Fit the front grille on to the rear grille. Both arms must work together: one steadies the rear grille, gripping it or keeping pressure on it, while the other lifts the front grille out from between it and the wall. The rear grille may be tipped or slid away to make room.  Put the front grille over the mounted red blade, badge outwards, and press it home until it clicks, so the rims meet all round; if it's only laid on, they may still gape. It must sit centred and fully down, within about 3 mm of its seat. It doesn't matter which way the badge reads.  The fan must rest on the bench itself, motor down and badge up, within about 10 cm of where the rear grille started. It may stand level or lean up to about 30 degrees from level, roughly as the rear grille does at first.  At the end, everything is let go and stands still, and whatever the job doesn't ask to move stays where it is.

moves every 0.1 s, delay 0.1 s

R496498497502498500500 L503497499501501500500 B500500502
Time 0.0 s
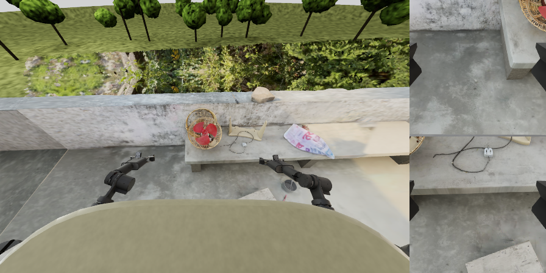C549 R604696370499568573600500502079e609638235 L398693372500566575600499501078e394639236 E500548

R491499493503496499500 L510492499503503499500
R483496486506492498500 L515487495505505498500
R476492480509489498500 L520482493507506497500
R473490477510488498500 L523480491508507497500
R472490476510487498500 L524479491508508497500
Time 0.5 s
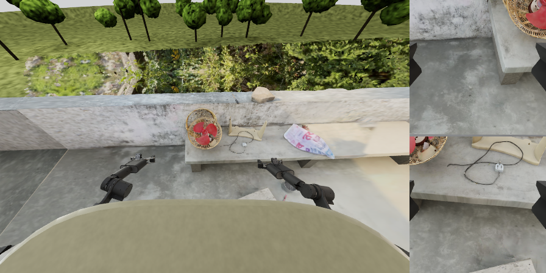C549 R596692365490559580599496515079e616636226 L403689369506561579600498494078e392638230 E500548

R472490475510487497500 L523478491508508497500
R472490475511487497500 L523478490509508497500
R471490475511486498500 L524479490509508497500
R473488476511486497500 L524479490508508497500
R472490475511486497500 L523478490508508497500e480493489
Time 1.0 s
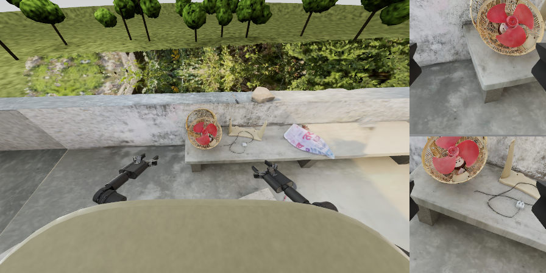C549 R580683352470542586591485539079e636627218 L414678364521547586598496479078e385636220 E500548

R472489476511486497500 L523478490508508497500e480493490
R472488476511487497500 L523478490509509498500
R471489475511487497500 L522477490509509497500
R472489475512486497500 L522477489508508497500
R472488476512486497500 L523478489508508497500
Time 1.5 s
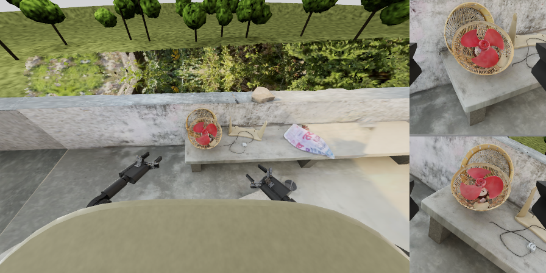C549 R565676339450525583578470555079e650619223 L425667358536533587593496463078e375632214 E500548

R472488476511486497500 L523477490508508497500
R472488476511486497500 L522477490508508497500
R473489477511487497500 L521479490508507497500
R474489478510488497500 L520480491508507497500
R482492484507491498500 L515484494506505498500
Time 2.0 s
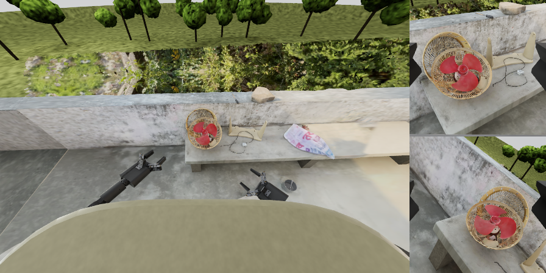C549 R550669327432512572560453565079e653616229 L436656353550518585586499450078e370630213 E500548

R489496490504494499500 L510489496504503499500
R495500495502498500500 L506493498
R498501498 L503496500
R499502498 L502497501
R499502498 L502497501
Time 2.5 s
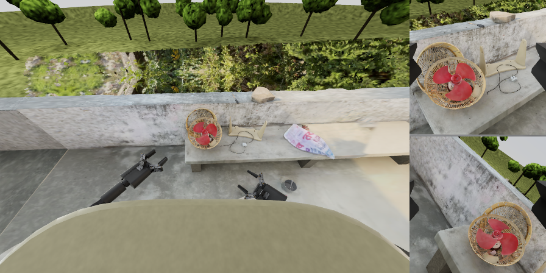C549 R546667324427508568555448565079e654616232 L440653351553514583584501446078e368629213 E500548

R499502498 L502497501
R500502499 L502497500
L502498500
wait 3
B505500500
B510499500
B515499500
B518499501
B519499501
B519498501
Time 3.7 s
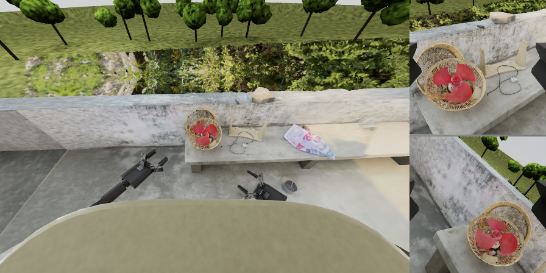C549 R546667324427508568555448565079e654616231 L440653351554514583584501446078e368629213 E500548

B519498501
B519498501
B519498501
B519498501
B519498501
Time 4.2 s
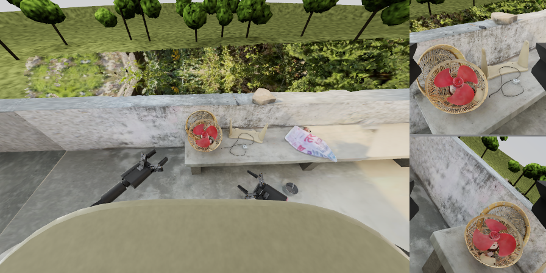C549 R546667324427508568555448565079e654616231 L440653351554514583584501446078e368629213 E500548

B518498501
B518498501
B518498501
B519498501
B519498501
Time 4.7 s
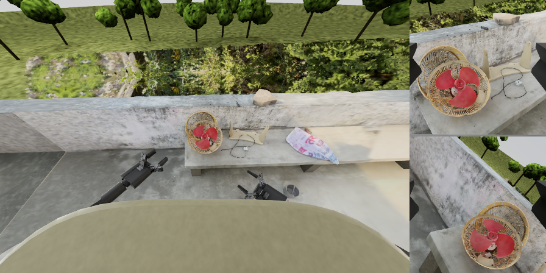C549 R546667324427508568555448565079e654616231 L440653351554514583584501446078e368629213 E500548

B519498501
B519498501
B519498501
B519498501
B519498501
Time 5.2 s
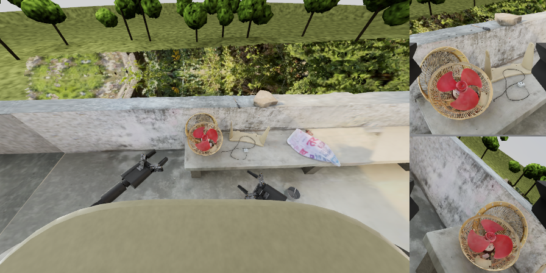C549 R546667324427508568555448565079e654616231 L440653351554514583584501446078e368629213 E500548

B518498501
B518498501
B518498501
B519498501
B519498501
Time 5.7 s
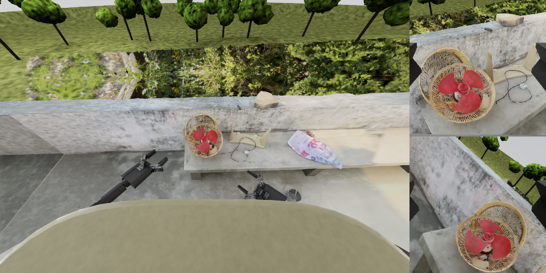C549 R546667324427508568555448565079e654616231 L440653351554514583584501446078e368629213 E500548

B519498501
B519498501
B519498501
B518498501
B518498501
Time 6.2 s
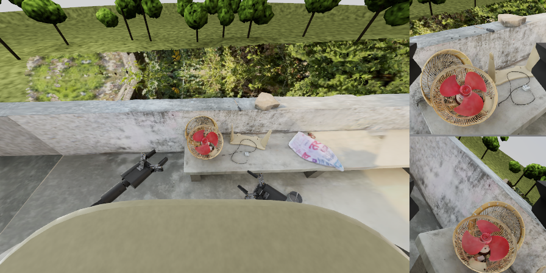C549 R546667324427508568555448565079e654616231 L440653351554514583584501446078e368629213 E500548

B518498501
B519498501
B519498501
B519498501
B519498501
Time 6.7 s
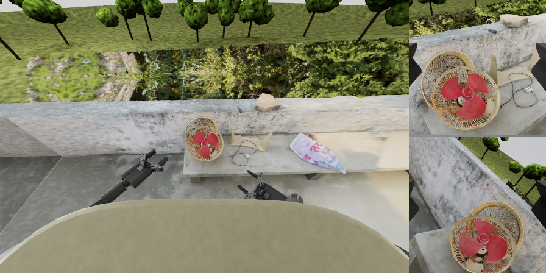C549 R546667324427508568555448565079e654616231 L440653351554514583584501446078e368629213 E500548

B519498501
B519498501
B519498501
B518498501
B518498501
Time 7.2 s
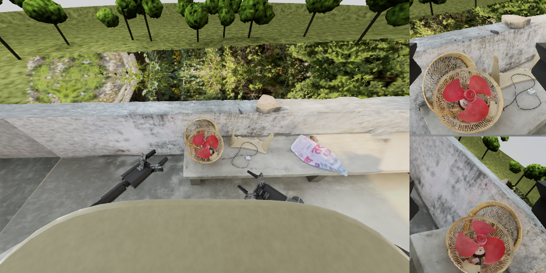C549 R546667324427508568555448565079e654616231 L440653351554514583584501446078e368629213 E500548

B518498501
B518498501
B519498501
B519498501
B519498501
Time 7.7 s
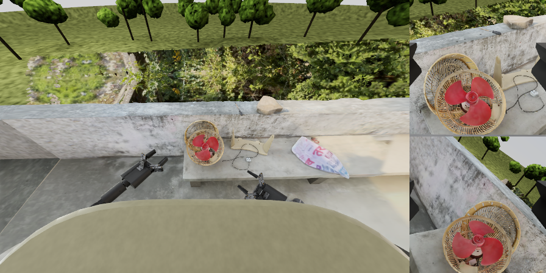C549 R546667324427508568555448565079e654616231 L440653351554514583584501446078e368629213 E500548

B519498501
B519498501
B519498501
B518498501
B518498501
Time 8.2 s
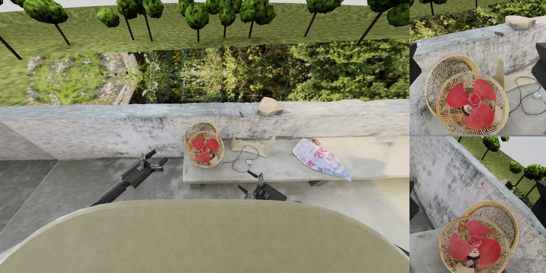C549 R546667324427508568555448565079e654616231 L440653351554514583584501446078e368629213 E500548

B518498501
B519498501
B519498501
B519498501
B519498501
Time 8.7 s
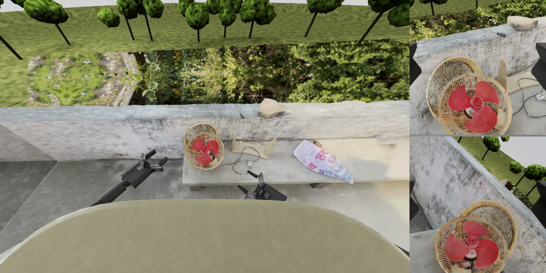C549 R546667324427508568555448565079e654616231 L440653351554514583584501446078e368629213 E500548

B519498501
B518498501
B518498501
B518498501
B519498501
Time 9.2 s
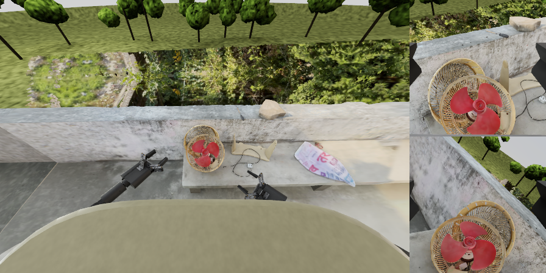C549 R546667324427508568555448565079e654616231 L440653351554514583584501446078e368629213 E500548

B519498501
B519498501
B519498501
B519498501
B519498501
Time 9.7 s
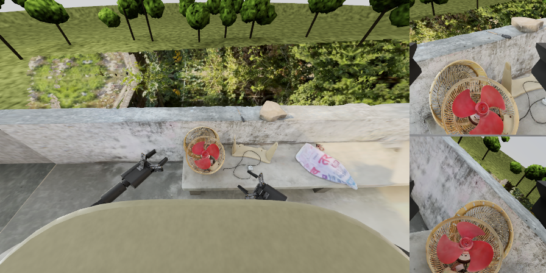C549 R546667324427508568555448565079e654616231 L440653351554514583584501446078e368629213 E500548

B518498501
B518498501
B518498501
B519498501
B519498501
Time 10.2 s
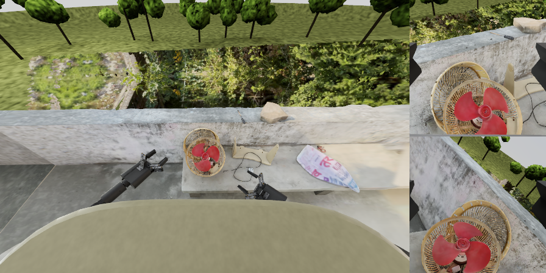C549 R546667324427508568555448565079e654616231 L440653351554514583584501446078e368629213 E500548

B519498502
B519498502
B519498501
B519498501
B518498501
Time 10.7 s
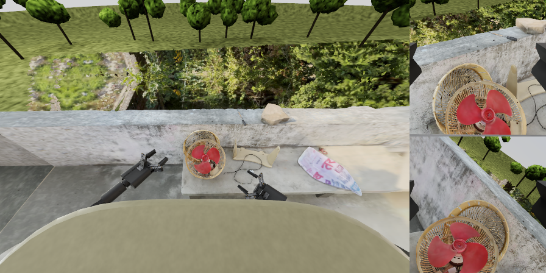C549 R546667324427508568555448565079e654616231 L440653351554514583584501446078e368629213 E500548

B518498501
B518498501
B519498501
B519498501
B519498501
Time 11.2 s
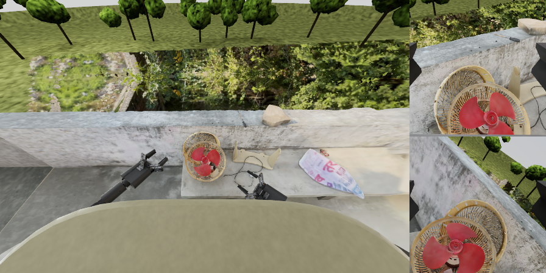C549 R546667324427508568555448565079e654616231 L440653351554514583584501446078e368629213 E500548

B519498501
B519498501
B519498501
B519498501
B518498501
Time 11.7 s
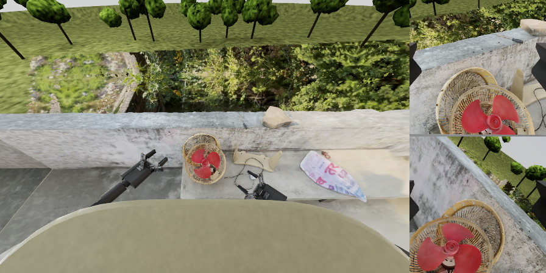C549 R546667324427508568555448565079e654616231 L440653351554514583584501446078e368629213 E500548

B518498501
B518498501
B518498501
B519498501
B519498501
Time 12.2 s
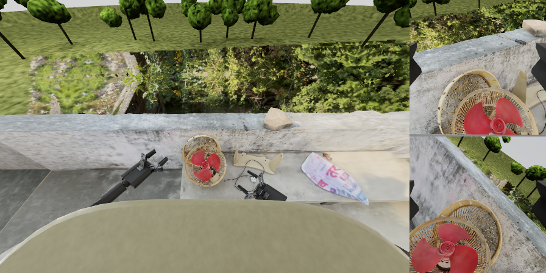C549 R546667324427508568555448565079e654616231 L440653351554514583584501446078e368629213 E500548

B519498501
B519498501
B519498501
B519498501
B518498501
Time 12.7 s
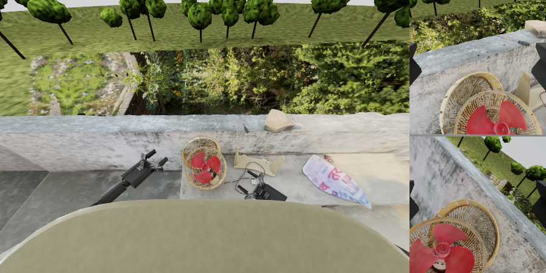C549 R546667324427508568555448565079e654616231 L440653351554514583584501446078e368629213 E500548

B518498501
B518498501
B519498501
B519498501
B519498501
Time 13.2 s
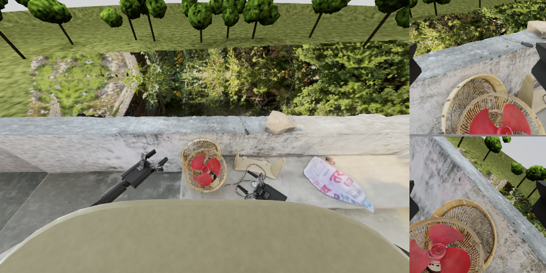C549 R546667324427508568555448565079e654616231 L440653351554514583584501446078e368629213 E500548

B519498501
B519498501
B514498501
B509498501
hold
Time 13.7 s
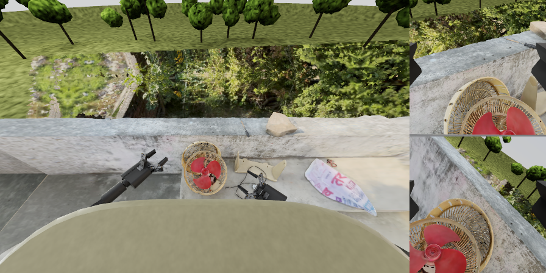C549 R546667324427508568555448565079e654616231 L440653351554514583584501446078e368629213 E500548

hold
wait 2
R500507500e501506501 L500507500e499507500
R500514499e501513501 L500514500e499514500
R500518499e500517500 L500517500e499517500
R500518500e500517500 L500517500e500517500
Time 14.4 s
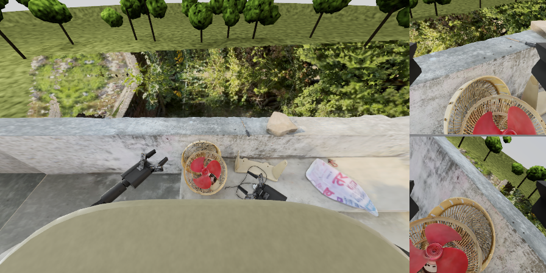C549 R546667323427508568555448566079e654616231 L440653351554514583584501446078e368629213 E500548

R500517500e500518500 L500518500e500518500
R500517501e500518500 L500517500e500518500
R500518500e500518500 L500517500e500517500
R500518500e500517500 L500518500e500517500
R500518500e500517500 L500518500e500517500
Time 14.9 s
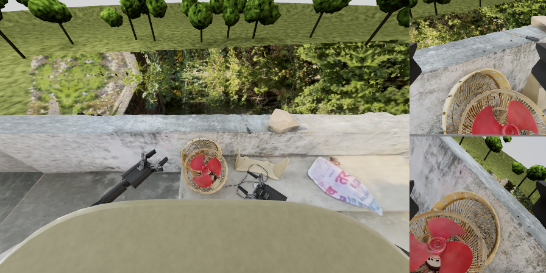C549 R546668323427509568555448566079e654616231 L440653351554514583584501446078e368629213 E500548

R500517500e500517500 L500518500e500518500
R500517500e500518500 L500518500e499518500
R500518501e500518500 L499517500e499518500
R500518500e500518500 L499517500e499517500
R500517500e500517500 L500518500e500517500
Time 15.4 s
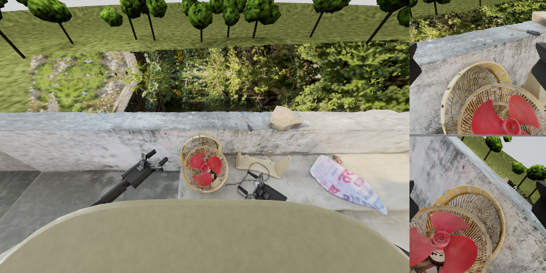C549 R546668323427509568555448566079e654616231 L440653351554514583584500446078e368629213 E500548

R500517500e500517500 L500518500e500518500
R500518500e500517500 L500517500e500518500
R500518500e500518500 L500517500e500518500
R500517500e500517500 L500517501e500518501
R500518500e500517500 L500518501e500518501
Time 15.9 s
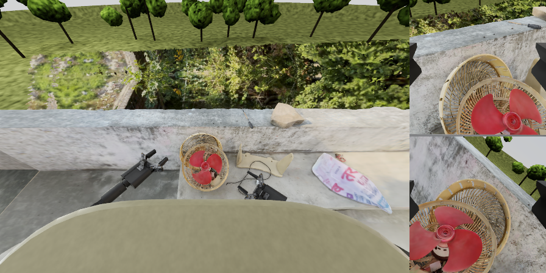C549 R546668323427509568555448566079e654616231 L440652351554514583584500446078e368629213 E500548

R500518500e500517500 L500518500e500517500
R500518500e500517500 L500517500e500517500
R500517501e500517500 L500517500e500518500
R500517500e501518499 L500518500e499518500
R500518500e500518499 L500518500e499518500
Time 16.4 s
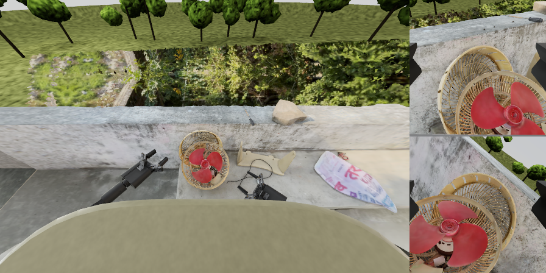C549 R546668323427509568555448566079e654616232 L440652351554514583584501446078e368629213 E500548

R500518500e500517500 L500518500e500517500
R500517500e500517500 L500517500e500517500
R500517500e500517500 L500517500e500518500
R500518500e500518500 L500518500e500518500
R500518500e500517500 L500518500e500518500
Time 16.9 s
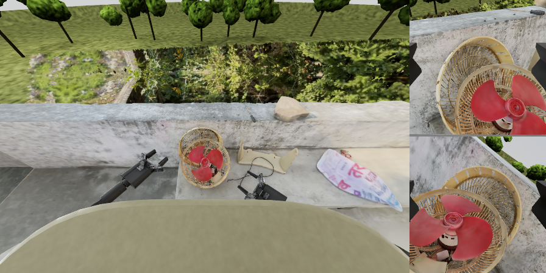C549 R546668323427509568555448566079e654616232 L440653351554514583584501446078e368629213 E500548

R500518500e500517500 L500517500e499517500
R500518500e500517500 L500517500e499517500
R500517500e500517500 L500518500e500518500
R500517500e501517500 L500518500e500518500
R500518500e500518500 L500517500e500518500
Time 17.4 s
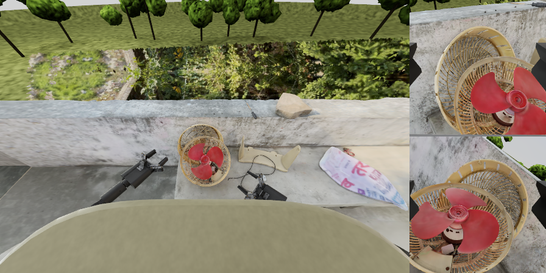C549 R546668323427509568555448566079e654616232 L440653351554514583584501446078e368629213 E500548

R500518501e500518500 L500517500e500517500
R500518500e500517500 L500518500e500517500
R500517500e501517500 L500518500e499517501
R500517500e501517499 L500518500e499518501
R500518500e500518499 L499518500e500518500
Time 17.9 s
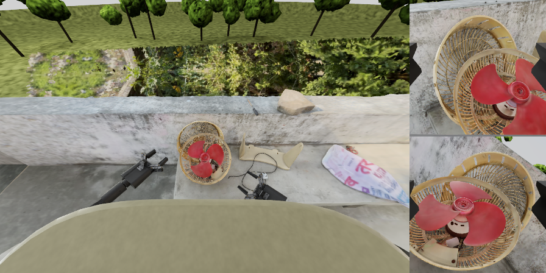C549 R546668323427509568555448566079e654615232 L440653351554514583584501446078e368629213 E500548

R500518500e500517500 L500517500e500518500
R500511500e500511500 L500511501e500512500
R500505500e500505500 L500506500e500505501
R500503500e501503500 L500502500e500503500
R500503500e501503500 L500503500e499504500
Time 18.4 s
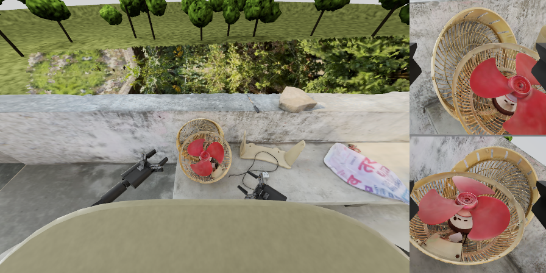C549 R546668323427508568555448566079e654616232 L440653351554514583584501446078e368629213 E500548

R500503500e501504500 L500502500e499505500
R500502500e502504500 L500502500e499506500
R500504500e501504500 L500504500e500504500
R500503500e500503500 L500503500e500503500
R499502500e501503499 L500502500e500504500
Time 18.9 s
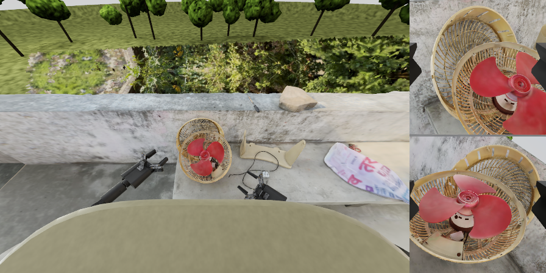C549 R546668323427509568555448566079e654616232 L440653351554514583584501446078e368629213 E500548

R500502500e502504499 L500503500e499505500
R500502500e502504500 L500503500e499506500
R500504500e501504500 L500503500e500504500
R500503500e500503500 L500502500e500503500
R500503500e501503500 L500503500e500504500
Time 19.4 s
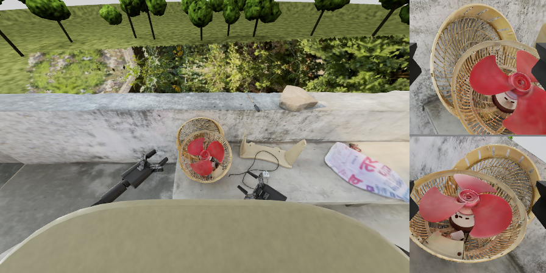C549 R546668323427508568555448566079e654616232 L440653351554514583584501446078e368629213 E500548

R500502500e502504500 L500503501e499505500
R500502500e502504499 L500502501e499505500
Re502504500 Le498505500
R500502500e501502500 L500502500e499503500
Re501500500 Le500501500
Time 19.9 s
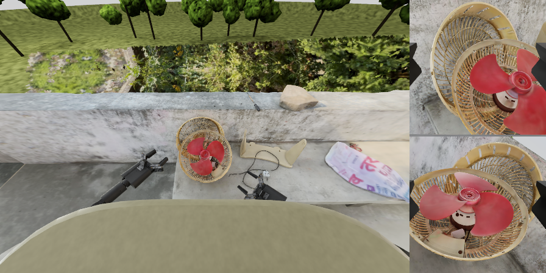C549 R546668323427509568555448566079e654616232 L440653351554514583584501446078e368629213 E500548

Re501500500 Le500501500
Re501500500 Le500501500
hold
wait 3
R496506501500500497500 L502501505500499502500
R492510502499500494500 L503502511500499504500
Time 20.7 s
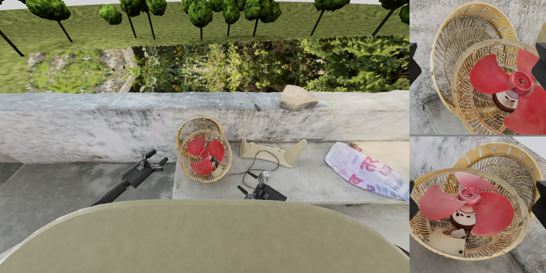C549 R546669323427510568554447566079e653616232 L440653351553514583584501446078e369630214 E500548

R483520503498500489493 L507503523501498509495
R475529505497500485493 L510504534501497514495
R471533506497501483489 L512503539501496515491
R470535505497501482495 L513502542502495516495
R469534506496501482492 L513503543502496516493
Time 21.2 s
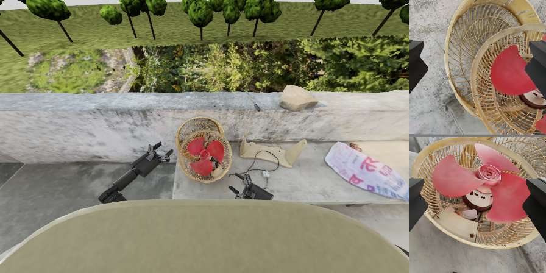C549 R535682326433530567539437567068e644623231 L444655367544524586585521451069e379635226 E500548

R469534506497501481494 L513503543502496516495e530507541
R469534506497501481491 L513502542502496517492
R468534506496502482495 L514501543502496517495
R467533506497502482492 L513502542502495516493
R467533506497501482495 L514502543502496516500
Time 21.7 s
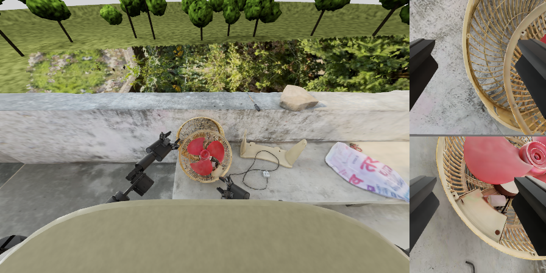C549 R518701329450556566516431570054e615635228 L451658389528533590577548458058e397638247 E500548

R470530505497501483492 L514501540502496515493
R472529506497501484495 L512500538502496515500
R479520504498501489495 L509500527501498511500e513489530
R485512502499500493500 L505499517501499507500e497492524
R493505501499500497500 L502498509501499504500
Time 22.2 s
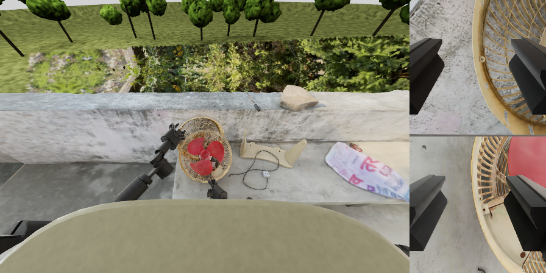C549 R505716330469571564498433574044e583636228 L457659407514537592565566463050e414634264 E500548

R498501500 L500499503
hold
hold
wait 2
R498504503 L501502504
R497507506 L502504508
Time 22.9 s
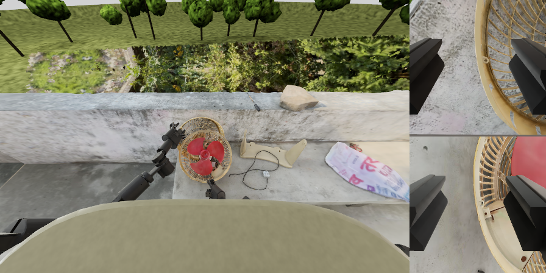C549 R504717331470571563497433574044e578635230 L457660409513537592564568464050e413632268 E500548

R494512512 L503506517
R491517518 L504509524e496487528
R492518517 L505508525e493485530
R492515516 L503505524
R494512513 L502505518
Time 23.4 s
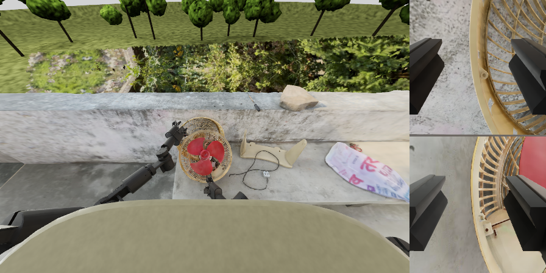C549 R501725338470572563497433574044e573634237 L459664419512537592564568464050e413627277 E500548

R495509511 L502503514
R497506507e498498515 L502502509e494491515
R497503505e501499512 L501501506e491493513
R498500503501500499460 L501500503501501501460
R500500501500500500460 L499500501500500500460
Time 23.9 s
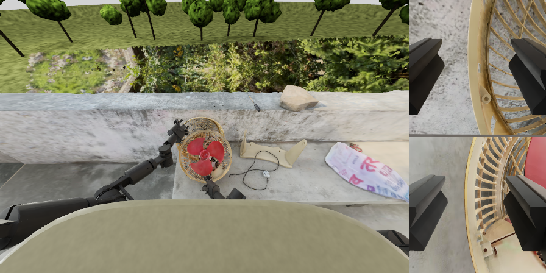C549 R499729342470571563497433574037e570633245 L460666425513537592564568464044e413622284 E500548

R500500501500500500470 L500501500500500500463
R501501500500500500489 L500501500500500500483
R499500500500500500489 L500500500500500500495
R500500500500500500489 L500500500500500499495
L500500500500500500495
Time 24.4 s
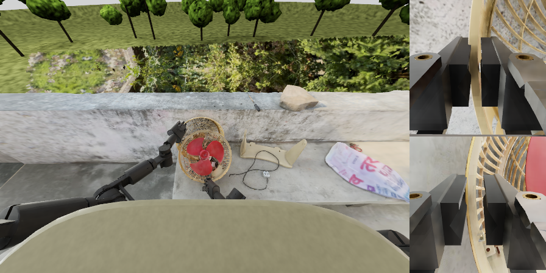C549 R499729342470572563498433574012e570633244 L459666425513537592564568464006e413622285 E500548

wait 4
R500500496
R501500492
R504501484
R505501477
R506502473 Le491498506
R506502471 L500499500e489497506
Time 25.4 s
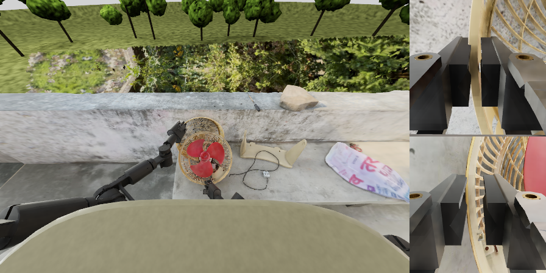C549 R500728336470570564498432573012e572634238 L459666425513537592564568464006e413622285 E500548

R506502472e512503480 L499493498501500500495
R505502475e512502483 L499488496503500501495
R504502483 L500479495505500500495
R502502490 L502470494506501501495
R501501495 L502463493508501500495
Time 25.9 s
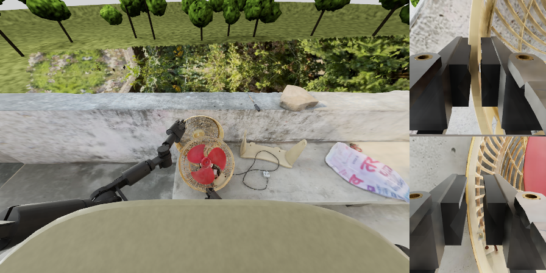C549 R503728325470570564497432573012e577635228 L458657423512531594561573469006e408624283 E500548

R501501498 L504458493510502500495e480502499
R501502498 L506454493510503501495e478500502
R500501498 L506453492510503502495
R500501499e505502504 L506451492509504500495
Re505502505 L506452491508505500495
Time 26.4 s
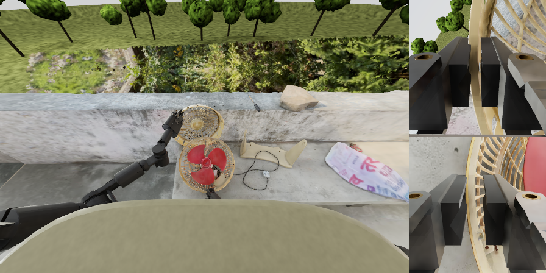C549 R503728324470570564498432573012e577635227 L459633421515514598558579480006e402625282 E500548

L506452490507505500495
L506453490507504500495
R501498501498500500490 L507455489507503499495
R501495502497500500490 L507459488506503499495
R501489505493500501490 L509468483506503499495
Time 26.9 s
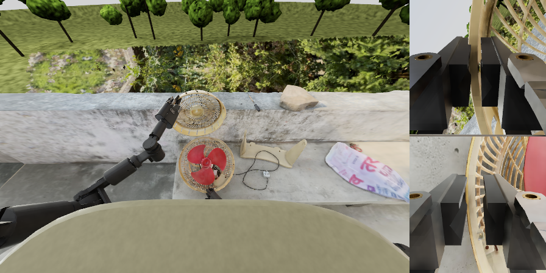C549 R503727324470572563497433575012e579635230 L460605417520499598555583490006e395625282 E500548

R501484506490500502490 L511479479506502500495
R501482509488501502490 L517492467508501500495
R501481511488500502490 L521502456509501500495
R501480511488500502490e510498536 L523509450509501501495
R502481512488500502490 L524511448509501500495
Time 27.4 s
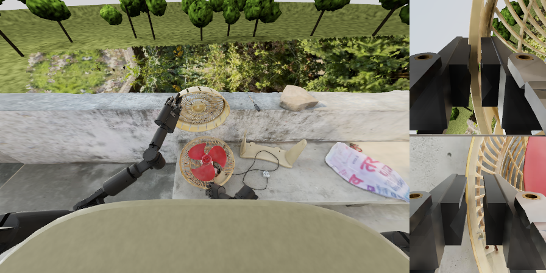C549 R503719328468582547498450586012e586636243 L465596402521483596553584504006e396630274 E500548

R503482514488501502490 L524514447509500501495e505515468
R502483513488500501490 L524516447509501501495e505513471
R501487510491501501490 L523519448510501500495
R501490508494501501490 L523521449510501500495
R501495505496501501490 L522520451509502500495
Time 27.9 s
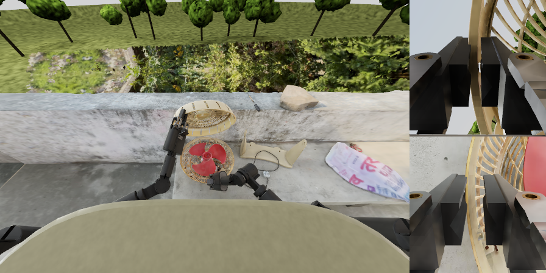C549 R504710334466589530498467594012e586634259 L474603376519465592550584522006e399636259 E500548

R501498502 L520518454508502499495e510506479
L516514465506502499495e512506479
L512510476503502499495
R501501500499502500536 L507503486502502498495
R501501500499502500536 L506500492500503498495
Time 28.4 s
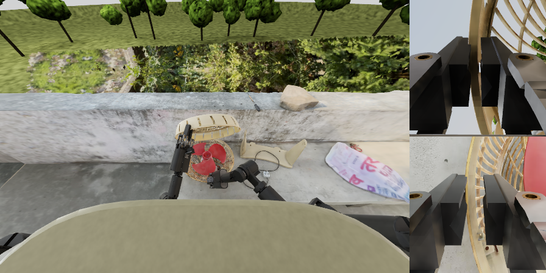C549 R504710334465589528499470595014e586633261 L481610360519455587547582532006e404639251 E500548

R501500500500500499531 L505499494500503498495
R501500501500500499512 L504500495500503497495
L504500495500503498495
L505500494500503498495
L503500497
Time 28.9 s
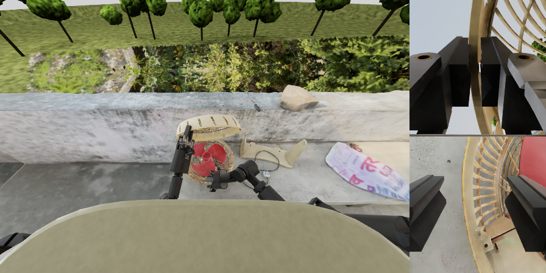C549 R504710333465590527500471596046e586633261 L481610359520455587549582531006e403639251 E500548

L502500498
hold
hold
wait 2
R502494497
R505487496
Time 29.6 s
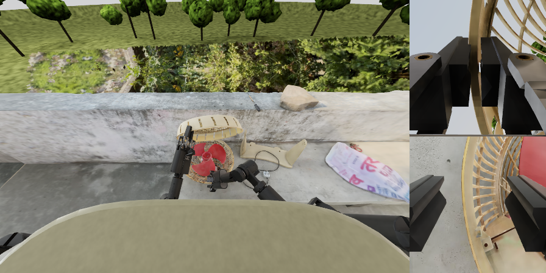C549 R505709333466590527500471596046e586633261 L482610359521454587550581531006e403639251 E500548

R509471493501499500509
R513458490501500499509
R514445492501500497511
R513437494502499495507
R511432496504499495509
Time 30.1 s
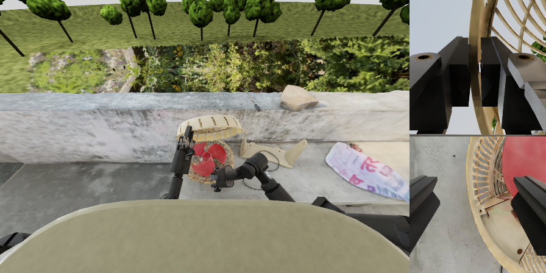C549 R510688329469591528498470595056e589632263 L482610359521454587550581531006e403639251 E500548

R510432497504500494506
R510431498503500494508
R510429498503499495506e483471545
R511430496503499494509e483464549
R510428498504499494507
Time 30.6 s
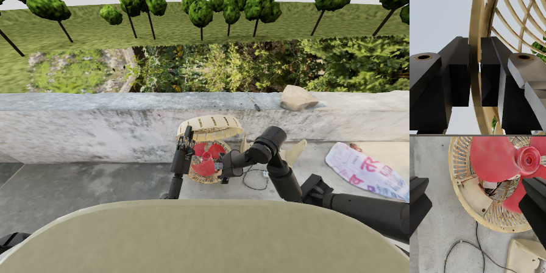C549 R517651328478592533495465593065e580621280 L482610359521454587550581531006e403639252 E500548

R509429498504499494509
R510429498504499494506e478442543
R506433506503500495507e485438540
R502435517504499495505
R496444528503499496500
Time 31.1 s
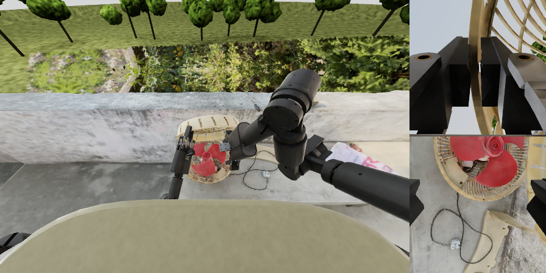C549 R521614329488591539490459591074e569593302 L482610359521454587550581531006e403639252 E500548

R491448539502500497500
R488456542502500497500e505442519
R486462543502500497500e508444515
R484478540
R480493536501500499500
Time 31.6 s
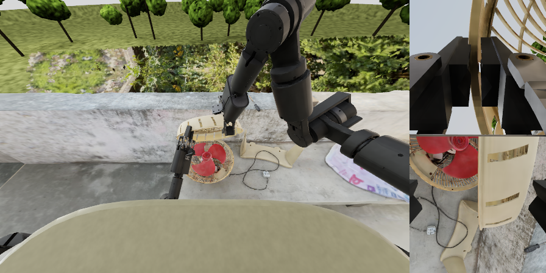C549 R515590349493591542487457590076e566565311 L482610359521454587550581531006e403639252 E500548

R483502524
R488505514
R494504506e504494502
R498501501e507495503
hold
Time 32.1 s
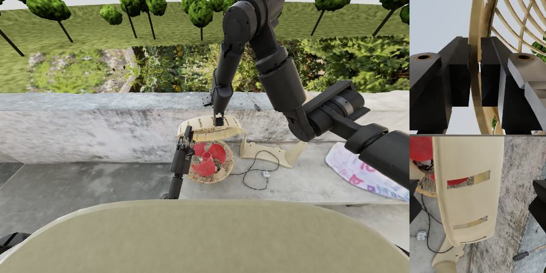C549 R508591358493590542486457589076e564560310 L482610359521454587550581531006e403639252 E500548

hold
hold
R500507502
R500514504501500500500
R501524506502501500500
R501531508
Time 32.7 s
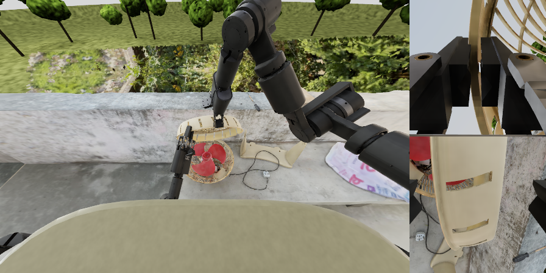C549 R508595360494590543486456589076e566562311 L482610359521454587550581531006e403639252 E500548

R500529510e513514503
R499525511e512508503
R500521510
R499519508499500500500
R499511504494500500500
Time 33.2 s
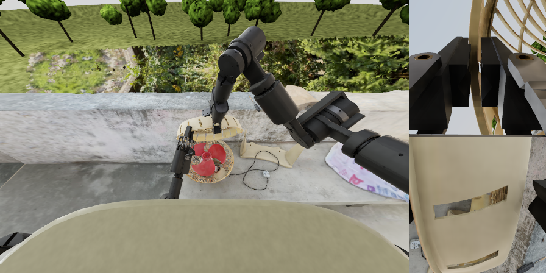C549 R508608365494590544487456589076e569567311 L482610359521454587550581531006e403639252 E500548

R500504499489500499500
R501499497487500498500
R500497495487500498500e488466498
R500498496490501499500e492472498
R499497498494500500500
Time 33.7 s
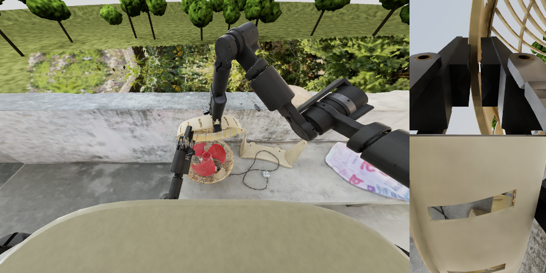C549 R509610364497597524486476596076e565558310 L482610359521454587550581531006e403639251 E500548

R499498499497500500460
R499499500499500500460
R500500500500500500460
R500500500500500500460
R500500500500500500460
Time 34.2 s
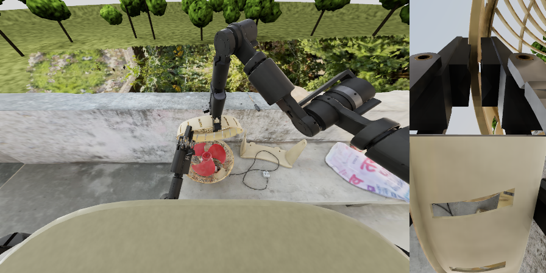C549 R509610364497598520486479597073e563554310 L482610359520454587550581531006e403639251 E500548

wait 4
L498502496500500500517
L497505492500500500517
L493511482500500500530
L490517474499499500520e495505469
L475520480495498497512e490504462
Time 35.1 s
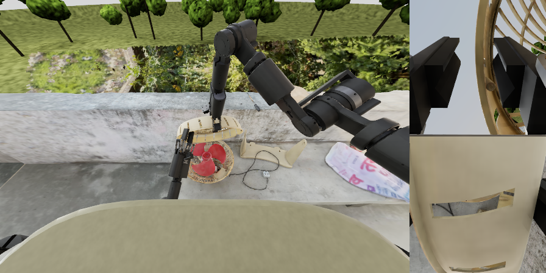C549 R509610363497598520486480597073e563555310 L480612353520454586551580531030e401639247 E500548

L462523488491497495500
R500504498502499500490 L449525498488496493500
R500508496504498501490 L439524505485496491500
R500513492507497502490e523527508 L436524508484496491500
R500519489510496502490e528532507 L436524508485496491500
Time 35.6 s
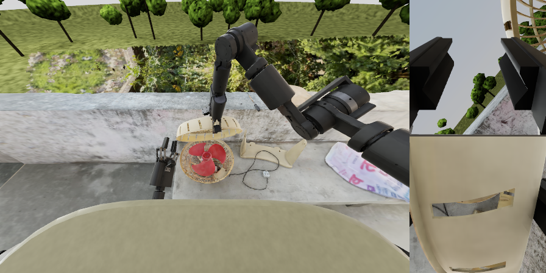C549 R508612362495597525485475596073e567560311 L455622350509470595560577519036e389639230 E500548

R503524487511495501490 L442525508485496490500
R501524486511495502490 L447526507485497489500
R502527486511495502490 L467529506485500486508
R502527487513495502490 L484531506485503484508
R503531489513495503490 L500533505486505482513
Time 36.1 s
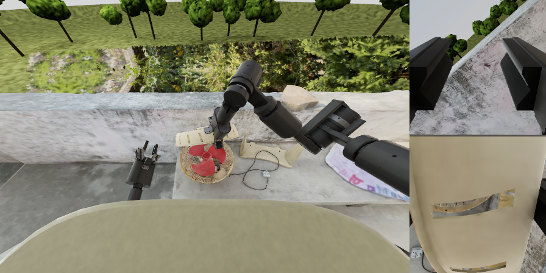C549 R509624355488589544478454586073e581579311 L429636354502496600577564501039e376634221 E500548

R505535491513494503490 L508535505486506480510
R508538494512495503490 L511535505486507480514
R508541495512495504490 L511534505487506479510
R509542495513495504490 L512534504487506479514
R510543495513495504490 L511534504487507480510e481494516
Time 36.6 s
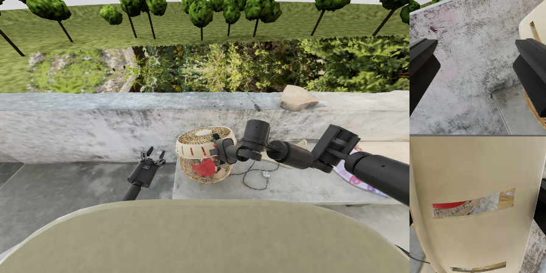C549 R511644351477574563475433570073e598597305 L433654357516518597595525480057e371633222 E500548

R510544494512495504490 L511534505487507481514e482493517
R511547492512495504490e534525474 L511533505487507481510
R512550491512495505490e533525470 L509527504489505484512
R512551490512494505490 L507522503492505488508
R512550490511495504490 L505512501495503493506
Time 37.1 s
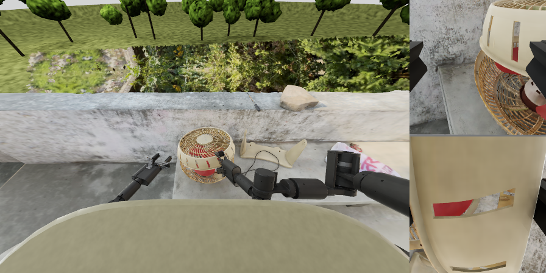C549 R516668349464554576478416549073e616612291 L439670359535530589594485468073e364630229 E500548

R510548489511495504490 L502504500
R507534492508496503490
R504522493504497501490
R502508498
R501502499
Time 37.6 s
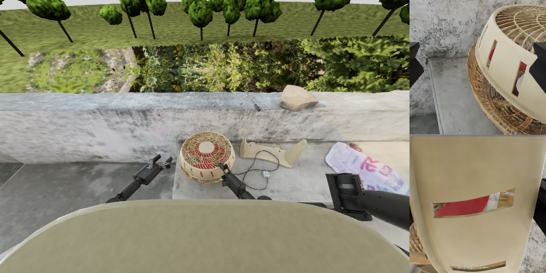C549 R521686345456541580480409536073e623621277 L439673359537532587592480467075e364630229 E500548

hold
Re500503496
Re500503496
hold
hold
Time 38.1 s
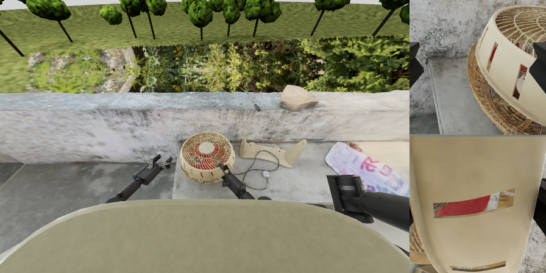C549 R521686345456541580480409536073e623622276 L439673359537532587592480467075e364630229 E500548

hold
hold
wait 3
R500503501501500500490
R500506502
R499511504502500501490
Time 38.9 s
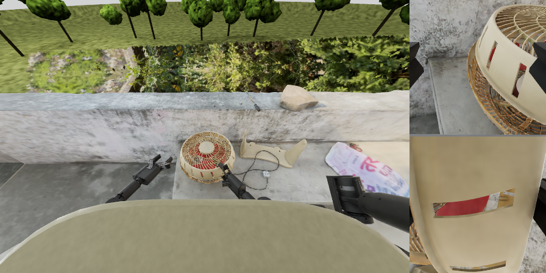C549 R521687346456540581480408535073e623623275 L439673359537532587592480467075e364630229 E500548

R499515505503500501490
R500516505503500501490
R500517505503500501490
R499515504
R499512502
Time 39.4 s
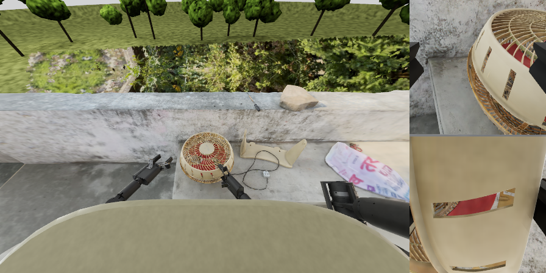C549 R521695348456535582482406530073e619626271 L439673359537532587592480467075e364630229 E500548

R500509501
R500508501
R500506501
R500504500
hold
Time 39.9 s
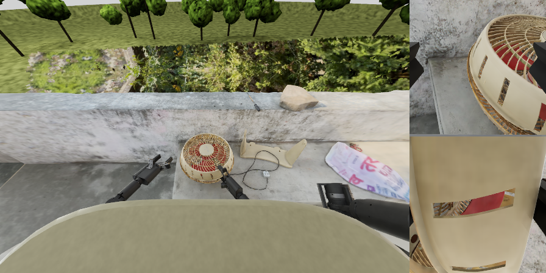C549 R521699349455535582482406530073e616627270 L439673359537532587592480467075e364630229 E500548

hold
hold
hold
R500500500501500501514
R500500500501500500506
R500500499500500499505
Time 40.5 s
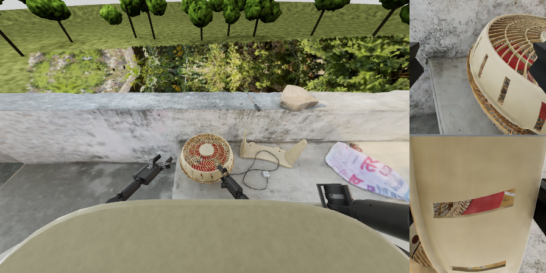C549 R521699349455534583482406529074e616628270 L439673359537532587592480467075e364630229 E500548

hold
hold
hold
hold
R501500498
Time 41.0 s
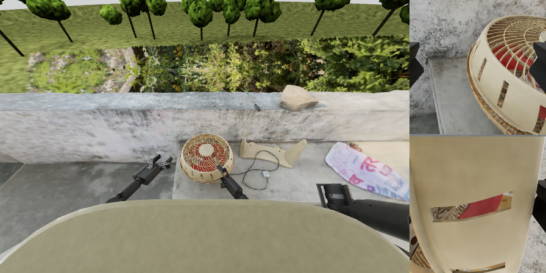C549 R520698349455534583483406529076e616627270 L439673359537532587592480467075e364630229 E500548

R502499496
R504497493
R506496490
R507495488
R507494487
R507485488495500497483
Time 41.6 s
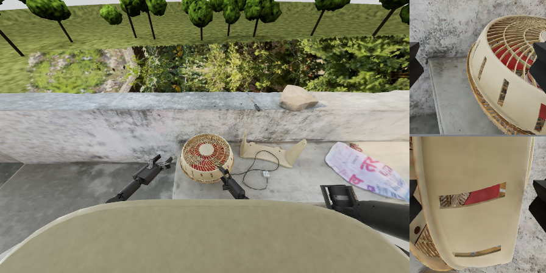C549 R523696345455533583483406529076e620626270 L439673359537532587592480467075e364630229 E500548

R507477488490500495483
R506472493486501494464
R503468497484500493479
R495474512484500492474
R486479525484501492489
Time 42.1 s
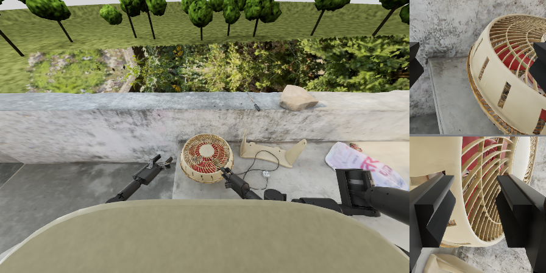C549 R524682341461559571470419551028e624614284 L439673359537532587592480467075e364630229 E500548

R480480533484501493482
R477482537484500493491
R475485538486500493491
R476489537488500494500
R477498537493500497494e463490511
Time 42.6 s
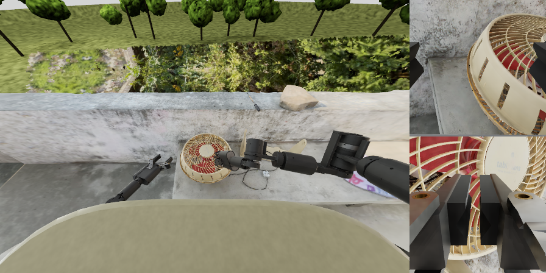C549 R514674359471579554460439568004e609599303 L439673359537532587592480467075e364630229 E500548

R478508535e467501502
R479511533
R479512532
R485510524
R488506515
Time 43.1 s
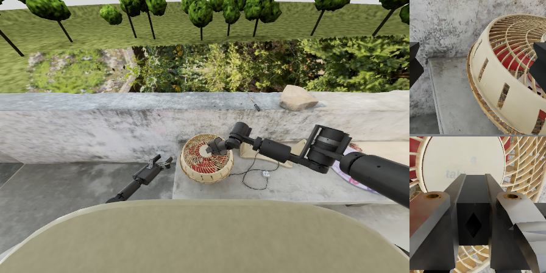C549 R504679377473582550459443571000e592596306 L439673359537532587592480467075e364630229 E500548

R496503507
R498500501
hold
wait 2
R499504499
R499508499
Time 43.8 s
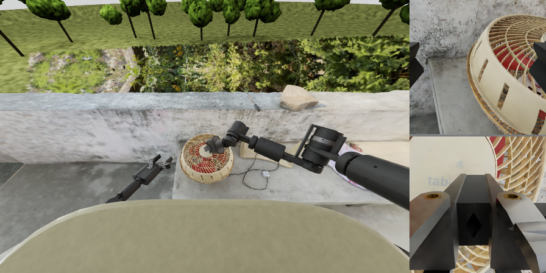C549 R502680380472582550459443571000e587596306 L439673359537532587592480467075e364630229 E500548

R499511499
R498514498
R498512498
R499509499
R500508500
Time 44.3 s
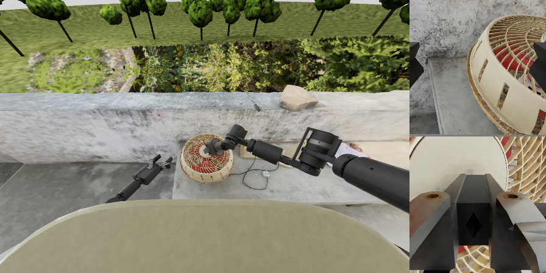C549 R501685380472582550460443571000e586598304 L439673359537532587592480467075e364630229 E500548

R500507500
R499505499
R500504499
R500503500
hold
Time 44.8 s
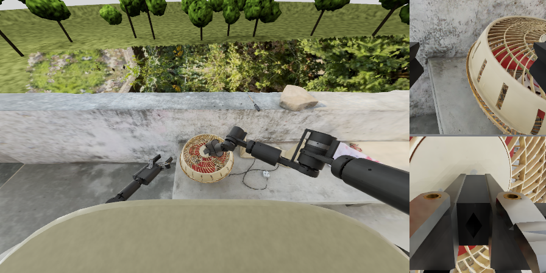C549 R500687381472581551459442571000e585599303 L439673359537532587592480467075e364630229 E500548

hold
R500501498
R500501498
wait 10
R500498499
R500495499
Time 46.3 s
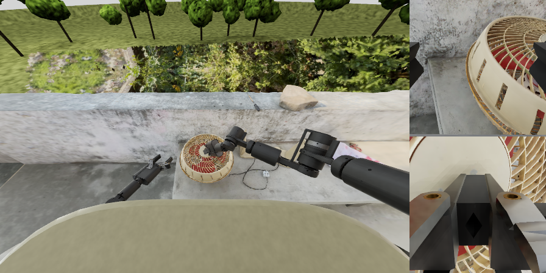C549 R500687380472581551459442571000e585599304 L439673359537532587592480467075e364630229 E500548

R502488498500500500514
R502482496500500501506
R509484484504500502514
R516488472506501503509
R522492459509499504529
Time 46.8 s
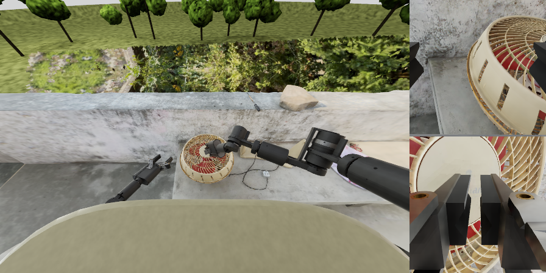C549 R503680375470579553462439569010e594599303 L439673359537532587592480467075e364630229 E500548

R530496452511499505524
R531496449511499505536
R530498447511500505524e545531461
R529503450512500506532e540534452
R528508451512500507520
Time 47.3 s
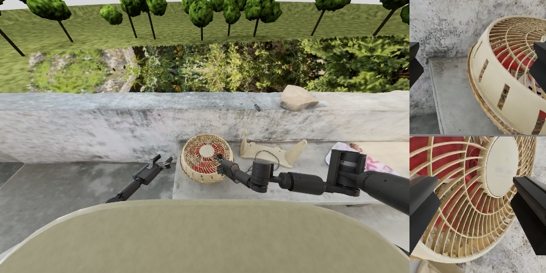C549 R517677349463563568470422555057e619612289 L439673359537532587592480467075e364630229 E500548

R524521457515500507517
R523533464517500507508
R520540465516499507500
R516542467516499508500
R509529477512499505500
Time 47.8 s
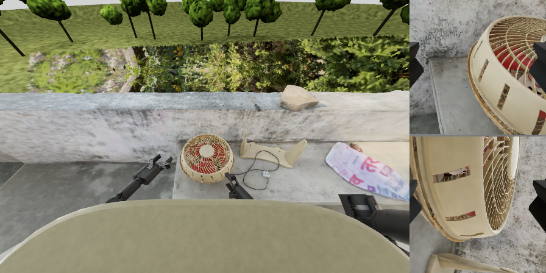C549 R531691330456534583485406531076e630627259 L439673359537532587592480467075e364630229 E500548

R504519483508498502500
R503508494504499501500
hold
hold
hold
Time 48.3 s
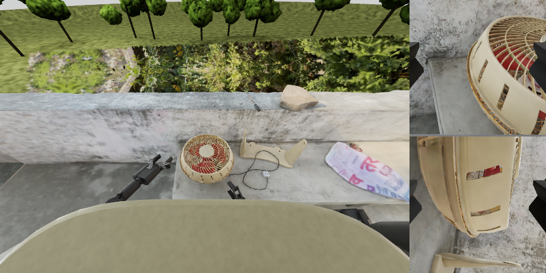C549 R533699324454525585488403521076e626631250 L439673359537532587592480467075e364630229 E500548

hold
hold
hold
hold
hold
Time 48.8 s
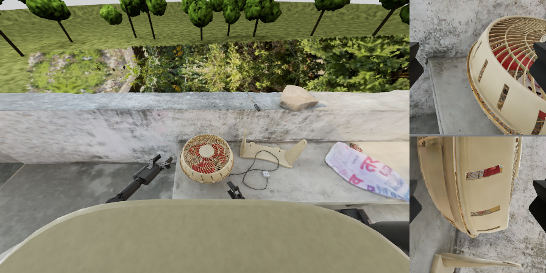C549 R533699324454525585488403521076e626631250 L439673359537532587592480467075e364630229 E500548

hold
hold
hold
hold
hold
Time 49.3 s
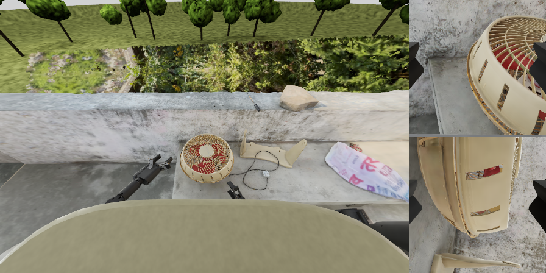C549 R533699324454525585488403521076e626631250 L439673359537532587592480467075e364630229 E500548

done
